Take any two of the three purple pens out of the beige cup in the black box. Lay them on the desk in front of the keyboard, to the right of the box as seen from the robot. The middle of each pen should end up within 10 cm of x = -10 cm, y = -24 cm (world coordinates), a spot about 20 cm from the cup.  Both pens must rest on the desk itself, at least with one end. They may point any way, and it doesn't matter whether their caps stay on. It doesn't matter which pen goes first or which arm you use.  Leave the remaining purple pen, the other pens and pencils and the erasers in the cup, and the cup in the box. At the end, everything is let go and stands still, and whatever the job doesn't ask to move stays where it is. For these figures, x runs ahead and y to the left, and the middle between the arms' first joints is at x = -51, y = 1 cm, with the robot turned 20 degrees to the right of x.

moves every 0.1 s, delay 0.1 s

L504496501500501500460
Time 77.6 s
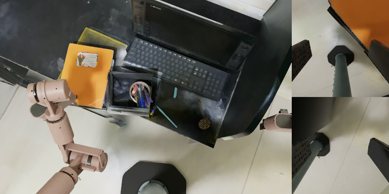C579 R624787273499600500600501492082e639753227 L418789292500600501580499560082e438755247

L510490501500502500460
L512488502500503500460
L513488502500503500464
L512489502500503500479
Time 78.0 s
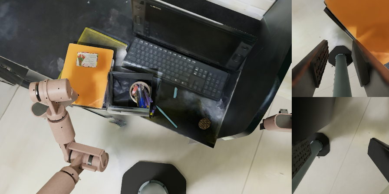C579 R624787273499600500600501492082e639753227 L421785293500600502581499558025e439753248

L512489502500503500492
L512488502
L512488501500503500500
L512488501500504500500
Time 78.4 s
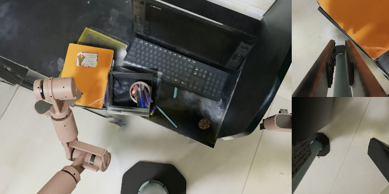C579 R624787273499600500600501492082e639753227 L425781294499600502583500556012e441751249

L512489502500503500500
L508493501
L504497500e497499502
L502498499e496500502
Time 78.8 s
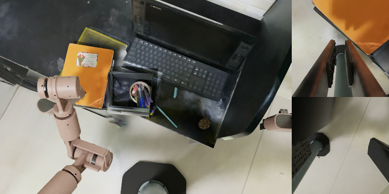C579 R624787273499600500600501492082e639753227 L428778294499600502584500554012e443748250

L502499499
L503499499
L502499499
hold
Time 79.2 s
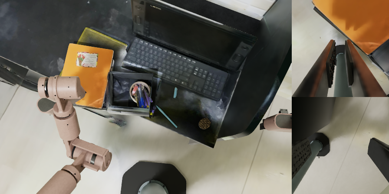C579 R624787273499600500600501492082e639753227 L428778294499600502584500554012e442748251

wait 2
L503498504501501500500e500498501
L509495514503503501500e498497503
L519491525506506502500e497495506
L531487534508510502500e496492508
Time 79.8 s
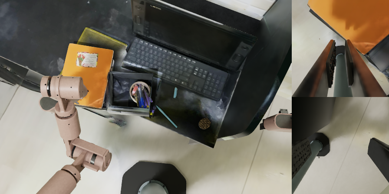C579 R624787273499600500600501492082e639753227 L431777298498600505586499551012e442748252

L542485537509512502500e495490511
L552485534509513502500e495488512
L560489526508514501500e495487512
L564495516505513501500e495486512
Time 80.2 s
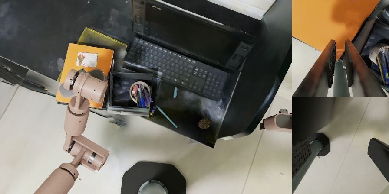C579 R624787273499600500600501492082e639753227 L450771312498598517593495536012e440743256

L563503504502512501500e496485512
L557510494499511502500e497486510
L549516486497508502500e497487509
L539519481496505502500e497489508
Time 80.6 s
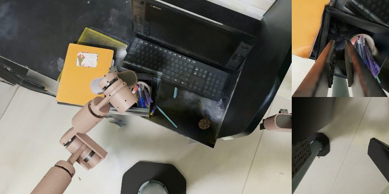C579 R624787273499600500600501492082e639753227 L475773313500598519597496522012e439738260

L527519480496504503500e498491506
L517516484496502503500e498493504
L509510490e499496503
L503503496e499499501
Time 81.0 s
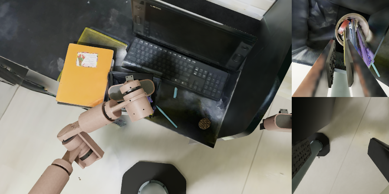C579 R624787273499600500600501492082e639753227 L486780305498599514598500518012e438734262

hold
hold
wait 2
L502502502e500499501
L509507507500497499500e504495502
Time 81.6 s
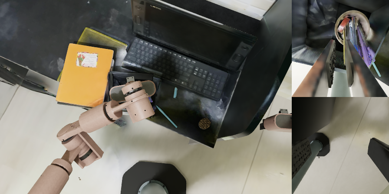C579 R624787273499600500600501492082e639753227 L487781305497599513598500518012e438734263

L516512513500494499500e508489503
L520516518500492499500e512485503
L520518522500491499500e514482503
L516519523501490499500e513482503
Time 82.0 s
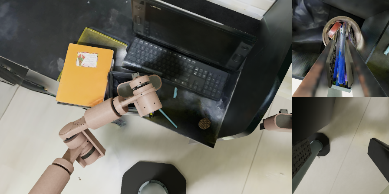C579 R624787273499600500600501492082e639753227 L493787311498599513596498528012e441730264

L512516522502490499500e511483502
L507512519502492499500e510486502
L504507512501496499500e506491501
L502503505e503496500
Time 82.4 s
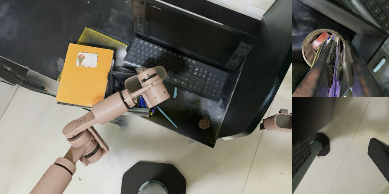C579 R624787273499600500600501492082e639753227 L497793319498599515592496539012e445724264

hold
hold
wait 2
L501504494e501509497
L503512482e501525490
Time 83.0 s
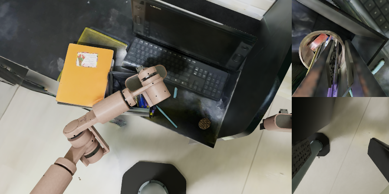C579 R624787273499600500600501492082e639753227 L497794320498599515592496540011e446724264

L503514478e501529488
L502509487e501516493
L501503496
hold
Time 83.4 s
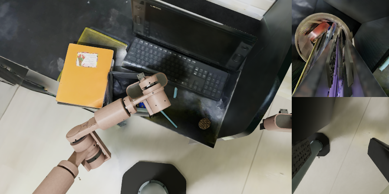C579 R624787273499600500600501492082e639753227 L498798314498599514592496540011e446731261

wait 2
L501501497e501502499
L504504492e502505497
L505505490e502506496
L503503494e502503498
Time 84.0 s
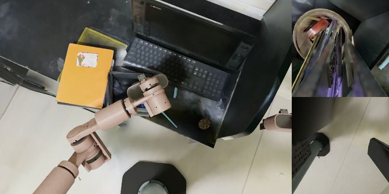C579 R624787273499600500600501492082e639753227 L499798312498599515591496540011e446732261

L501501498
hold
hold
hold
L500500500500500500489
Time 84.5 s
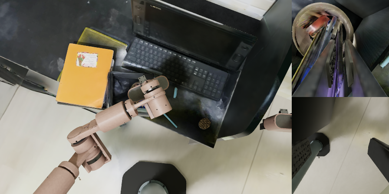C579 R624787273499600500600501492082e639753227 L500798311498599514592496540011e446733260

L500500500500500500489
hold
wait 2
L500496500
L500492500
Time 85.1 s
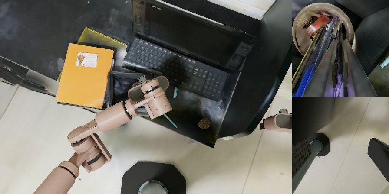C579 R624787273499600500600501492082e639753227 L500798311498599514592496540005e446733260

L500488500
L500486500
L500485499
L500486499e497488507
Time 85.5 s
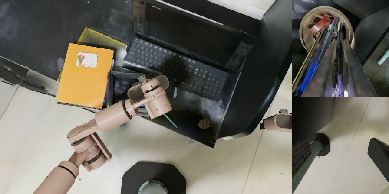C579 R624787273499600500600501492082e639753227 L499794311497599515592497540005e446731261

L500486500e496486507
L499486501
L500485500
L500485500
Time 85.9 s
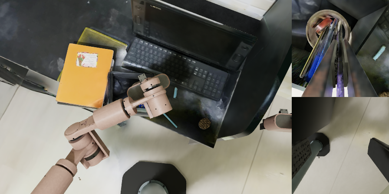C579 R624787273499600500600501492082e639753227 L500789310498599514592496540005e446728263

L500485500
L500488500
L500494500
hold
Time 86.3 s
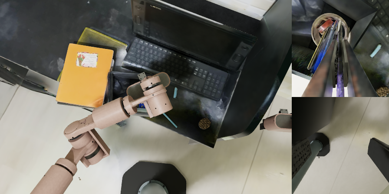C579 R624787273499600500600501492082e639753227 L499784310497599515592496540005e446725264

hold
hold
L503496504507505503496e502503498
L512486509521519509496e505511494
L525475505531529512496e508518491
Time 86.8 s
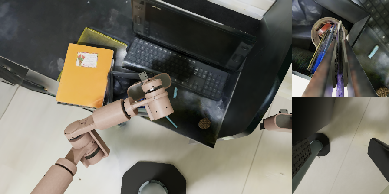C579 R624787273499600500600501492082e639753227 L501781312496597523594496533005e446726263

L528478496525524508496e507516491
L515490495511511503496e503508495
L503498498502502501496
hold
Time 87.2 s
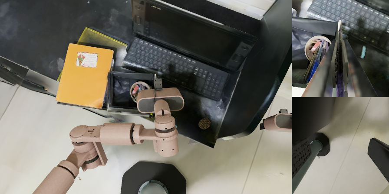C579 R624787273499600500600501492082e639753227 L509774312497587550600500507005e449730261

hold
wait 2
L504505500500502499496e499505498
L515516500501506497496e498517493
L528530497502512495496e498533484
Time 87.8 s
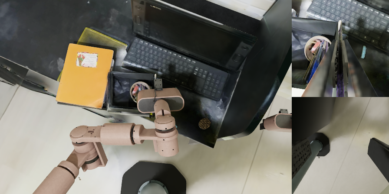C579 R624787273499600500600501492082e639753227 L510776312499586550600499504005e449733259

L539541492504516493496e497546474
L546546487506519491496e496554465
L548545480508521491496e495557456
L547540473510521492496e495556449
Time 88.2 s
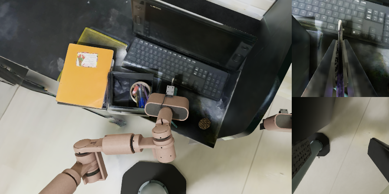C579 R624787273499600500600501492082e639753227 L527791309520581555597490479005e447750249

L543533467511520493496e495550445
L537525464511518494496e495543445
L530518466511515495496e495534450
L521511471509511497496e496524460
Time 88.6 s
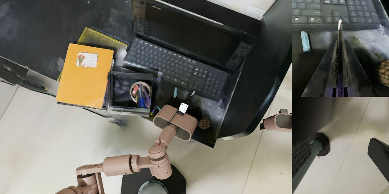C579 R624787273499600500600501492082e639753227 L544802298544568559586488450005e445768229

L512506481505507498496e497513475
L505503492501503499496e499505489
L501502498
hold
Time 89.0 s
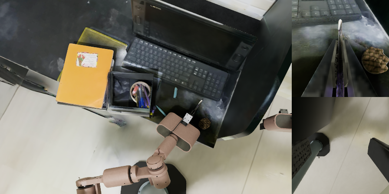C579 R624787273499600500600501492082e639753227 L549804291550563558580490441005e444774219

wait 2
L500507500e499502498
L500519500e496504495
L500522500e495504495
L499513500e497502497
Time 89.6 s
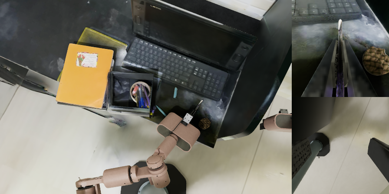C579 R624787273499600500600501492082e639753227 L549807291551563559580489441005e444775218

L499503500
hold
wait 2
L500500500500500500514
L500501500500500500506
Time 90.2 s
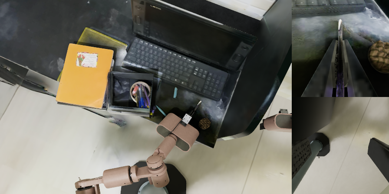C579 R624787273499600500600501492082e639753227 L549810291551563558580490441008e443775218

hold
hold
hold
hold
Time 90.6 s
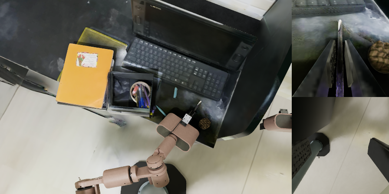C579 R624787273499600500600501492082e639753227 L549810291551563558580490441011e444775217

hold
L500494500
L500488500
L500484500e509501490
L501484500e511501488
L501491499
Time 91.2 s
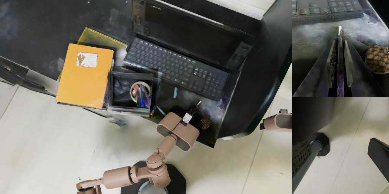C579 R624787273499600500600501492082e639753227 L549805291551563559580491441011e445775216

L501497499
hold
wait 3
L498500504499498500500e501498504
L491501514496494501500e502492517
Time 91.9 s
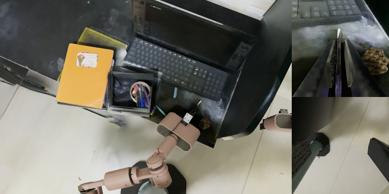C579 R624787273499600500600501492082e639753227 L549804291551563559581490442011e447774216

L481499526492489503500e504483534
L471493538489484505500e505472549
L461484545489480507500e506461558
L452473547489476508500e506451561
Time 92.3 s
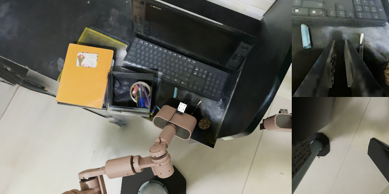C579 R624787273499600500600501492082e639753227 L539804302536574557591487460011e448766229

L446462545491473508500e506443558
L444451539493472508500e505439552
L445445531495474507500e504439543
L452446521497477506500e503445533
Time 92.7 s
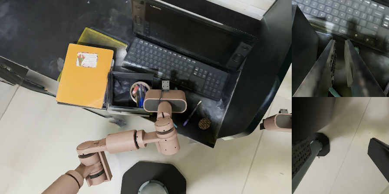C579 R624787273499600500600501492082e639753227 L517790317505584554600494500011e451745251

L462455513499482505500e503455523
L477470507500489503500e502471513
L491486503500496501500e501488505
L499496501
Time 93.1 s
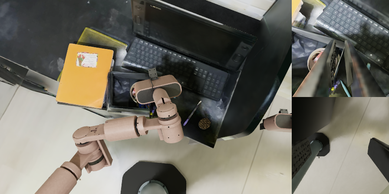C579 R624787273499600500600501492082e639753227 L504774322489585552597499522011e451730260

hold
hold
hold
L499503500498501501500e501497501
L498512500493504504500e501492503
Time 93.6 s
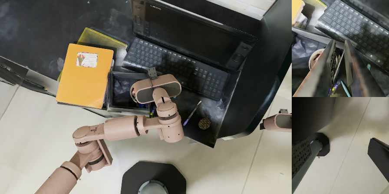C579 R624787273499600500600501492082e639753227 L503774322488585551597500523011e451728260

L495523499487508506500e501485505
L493528497482511506500e500479508
L491528495478511504500e500474509
L492524493478509500500e501472508
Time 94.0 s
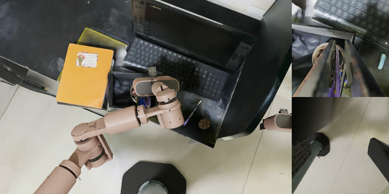C579 R624787273499600500600501492082e639753227 L501785321486593533599512507011e452723262

L495518491480507496500e500473507
L498513491483506494500e500476506
L499506494487503494500e500480504
L501502498493501495500e501487502
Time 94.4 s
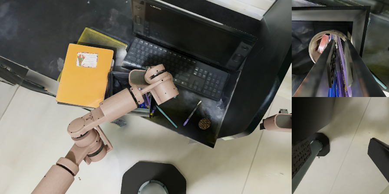C579 R624787273499600500600501492082e639753227 L499792317494599508600507493011e451713265

L502499500498500498500e500494501
hold
hold
hold
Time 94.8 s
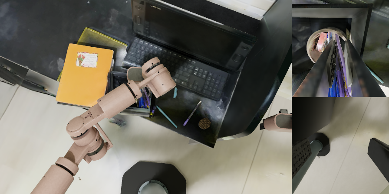C579 R624787273499600500600501492082e639753227 L499792317497600504600504493011e451711265

hold
L501504495e499508499
L502511486499500500500e498528495
L501516481499498500500e498542490
L499514485499496499500e498537490
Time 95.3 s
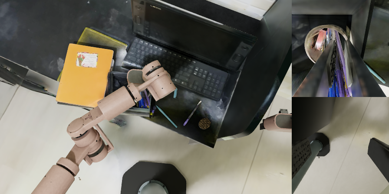C579 R624787273499600500600501492082e639753227 L499794314496600504600504493011e451716265

L499508492e499519494
L500503497
hold
hold
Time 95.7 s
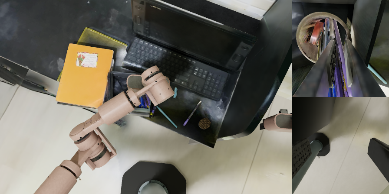C579 R624787273499600500600501492082e639753227 L499797311497600503600503495011e451724262

hold
L501501497e501504498
L504503491e501510496
L505505489e501511495
L503503494e500506497
L501501498
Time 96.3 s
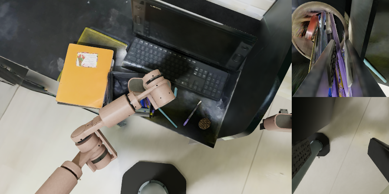C579 R624787273499600500600501492082e639753227 L500798308497600503600503496011e451727261

hold
hold
hold
L500500500500500500490
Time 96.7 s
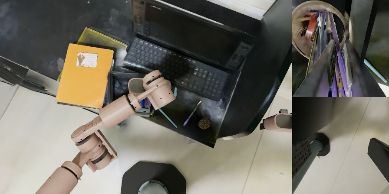C579 R624787273499600500600501492082e639753227 L500798308497600503600503496011e451727261

L500500500500500500490
L500500500500500500495
L500500500500500500495
L500500500500500500495
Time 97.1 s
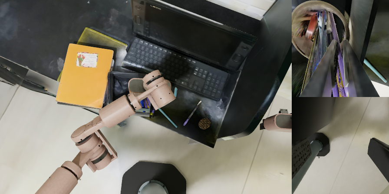C579 R624787273499600500600501492082e639753227 L500798308497600503600503496006e451727261

L500496500
L500492500
L500488500
L500486501e494488507
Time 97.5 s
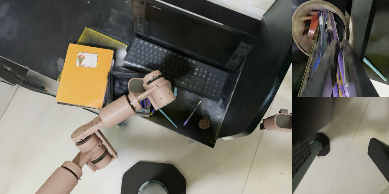C579 R624787273499600500600501492082e639753227 L500797308496600503600504496006e451726261

L500485501e494486508
L498486502
L499487501
L500486501
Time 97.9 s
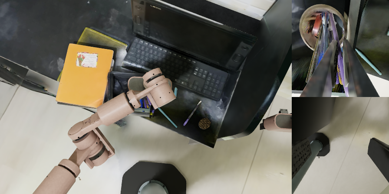C579 R624787273499600500600501492082e639753227 L500791308497600502600503496006e450722263

L500485501
L500485501
L500485500
L500488500e497489504
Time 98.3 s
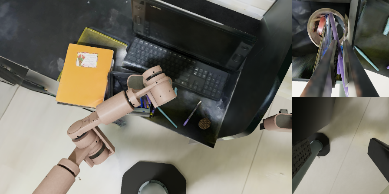C579 R624787273499600500600501492082e639753227 L500786308496600503600504496006e450719264

L500494500e497493504
L499498501
hold
hold
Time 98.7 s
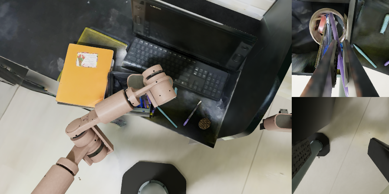C579 R624787273499600500600501492082e639753227 L500783307497600502600503496006e449718265

L501499502503499501495e501503499
L504497506511498504495e503509496
L511492508520496505495e505516493
L520487503525496502495e507522490
L526483497525496497495e506524489
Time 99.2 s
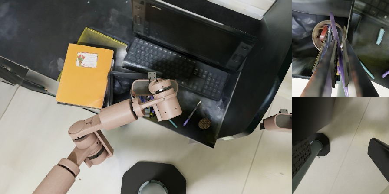C579 R624787273499600500600501492082e639753227 L503780310492597522600508503006e451721263

L527483492521497494495e506521490
L519488491513499495495e504514493
L508495495505500498495e502506497
L502499499
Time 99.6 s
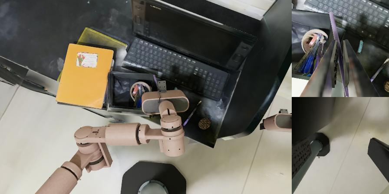C579 R624787273499600500600501492082e639753227 L513774308497589546600500508006e453728260

L500500500
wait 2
L503504500500502500495e499504499
L510515500500507498495e495514496
L520528499501514495495e490528491
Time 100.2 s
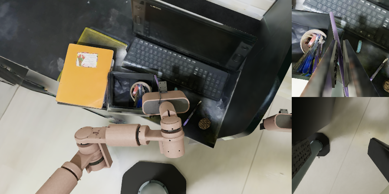C579 R624787273499600500600501492082e639753227 L514775308498589546600499505006e452730259

L528538496502519493495e485540486
L533543492503523492495e483547479
L534544487505525492495e481551473
L532541481508525492495e479552467
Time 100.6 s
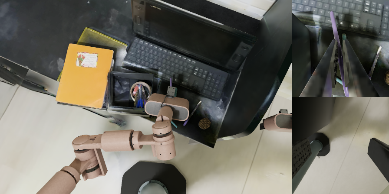C579 R624787273499600500600501492082e639753227 L526789307521585548596491474006e447746253

L529534477509524492495e478549464
L525527474510521493495e480543463
L519520475510517494495e483534466
L513514479508513496495e486525472
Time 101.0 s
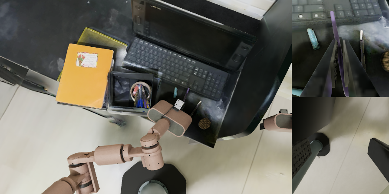C579 R624787273499600500600501492082e639753227 L539801298546575548581488442006e439763240

L507508486504508497495e492515483
L503503494501503499495e497506493
L500501498
hold
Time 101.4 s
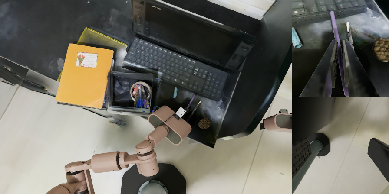C579 R624787273499600500600501492082e639753227 L542804293553571547574489434006e435770233

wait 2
L500507500e499502497
L500519500e496505493
L501521500e496506493
L499514500e497503496
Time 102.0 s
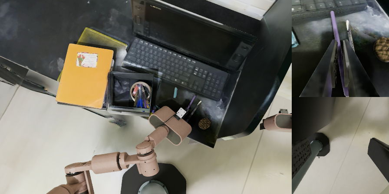C579 R624787273499600500600501492082e639753227 L542807293553570547574489433006e435770232

L499504500
hold
hold
hold
L500500500500500500514
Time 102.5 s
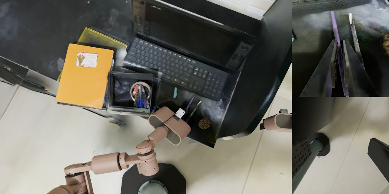C579 R624787273499600500600501492082e639753227 L542810293553571547574489433006e434771231

L500500500500500500505
hold
hold
hold
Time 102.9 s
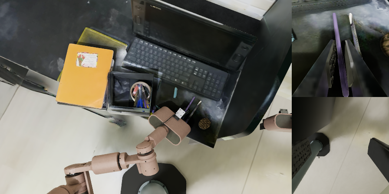C579 R624787273499600500600501492082e639753227 L542810293553571547574489433011e434771231

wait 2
L500494500
L500488500
L501488500e511505487
L501487500500500500539e513506483
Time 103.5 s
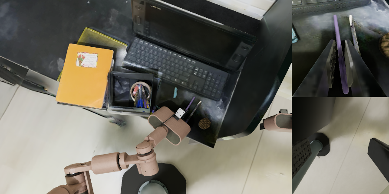C579 R624787273499600500600501492082e639753227 L541807294552571547574490433011e435771231

L501487498499499499539
L501485499500500499517
L501485500
L500485500e509500495
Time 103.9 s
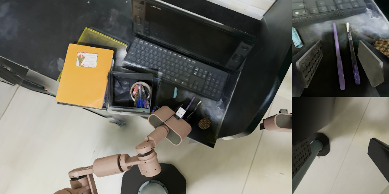C579 R624787273499600500600501492082e639753227 L541802293553571547574489434050e439772228

L501485500e511499495
L502485499
L500488500
L500494500
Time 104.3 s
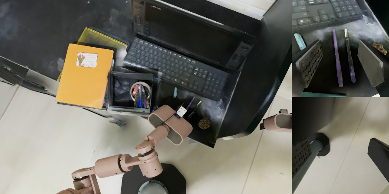C579 R624787273499600500600501492082e639753227 L542797293553571547574489434050e441771227

hold
hold
hold
hold
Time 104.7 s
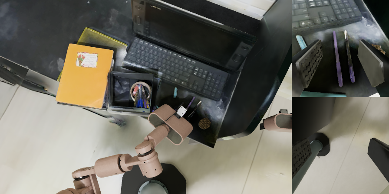C579 R624787273499600500600501492082e639753227 L542796293553570548574489434050e442771228

hold
hold
hold
hold
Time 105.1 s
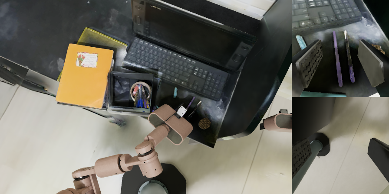C579 R624787273499600500600501492082e639753227 L542796293553570548574489434050e442771228

hold
hold
hold
hold
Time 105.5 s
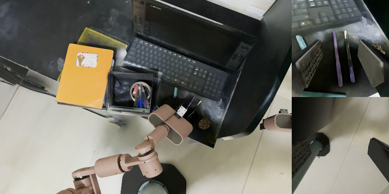C579 R624787273499600500600501492082e639753227 L542796293553570548574489434050e442771228

hold
hold
hold
hold
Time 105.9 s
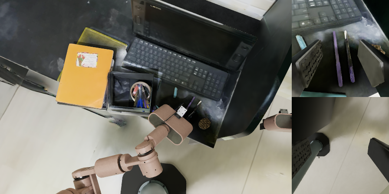C579 R624787273499600500600501492082e639753227 L542796293553570548574489434050e442771228

done
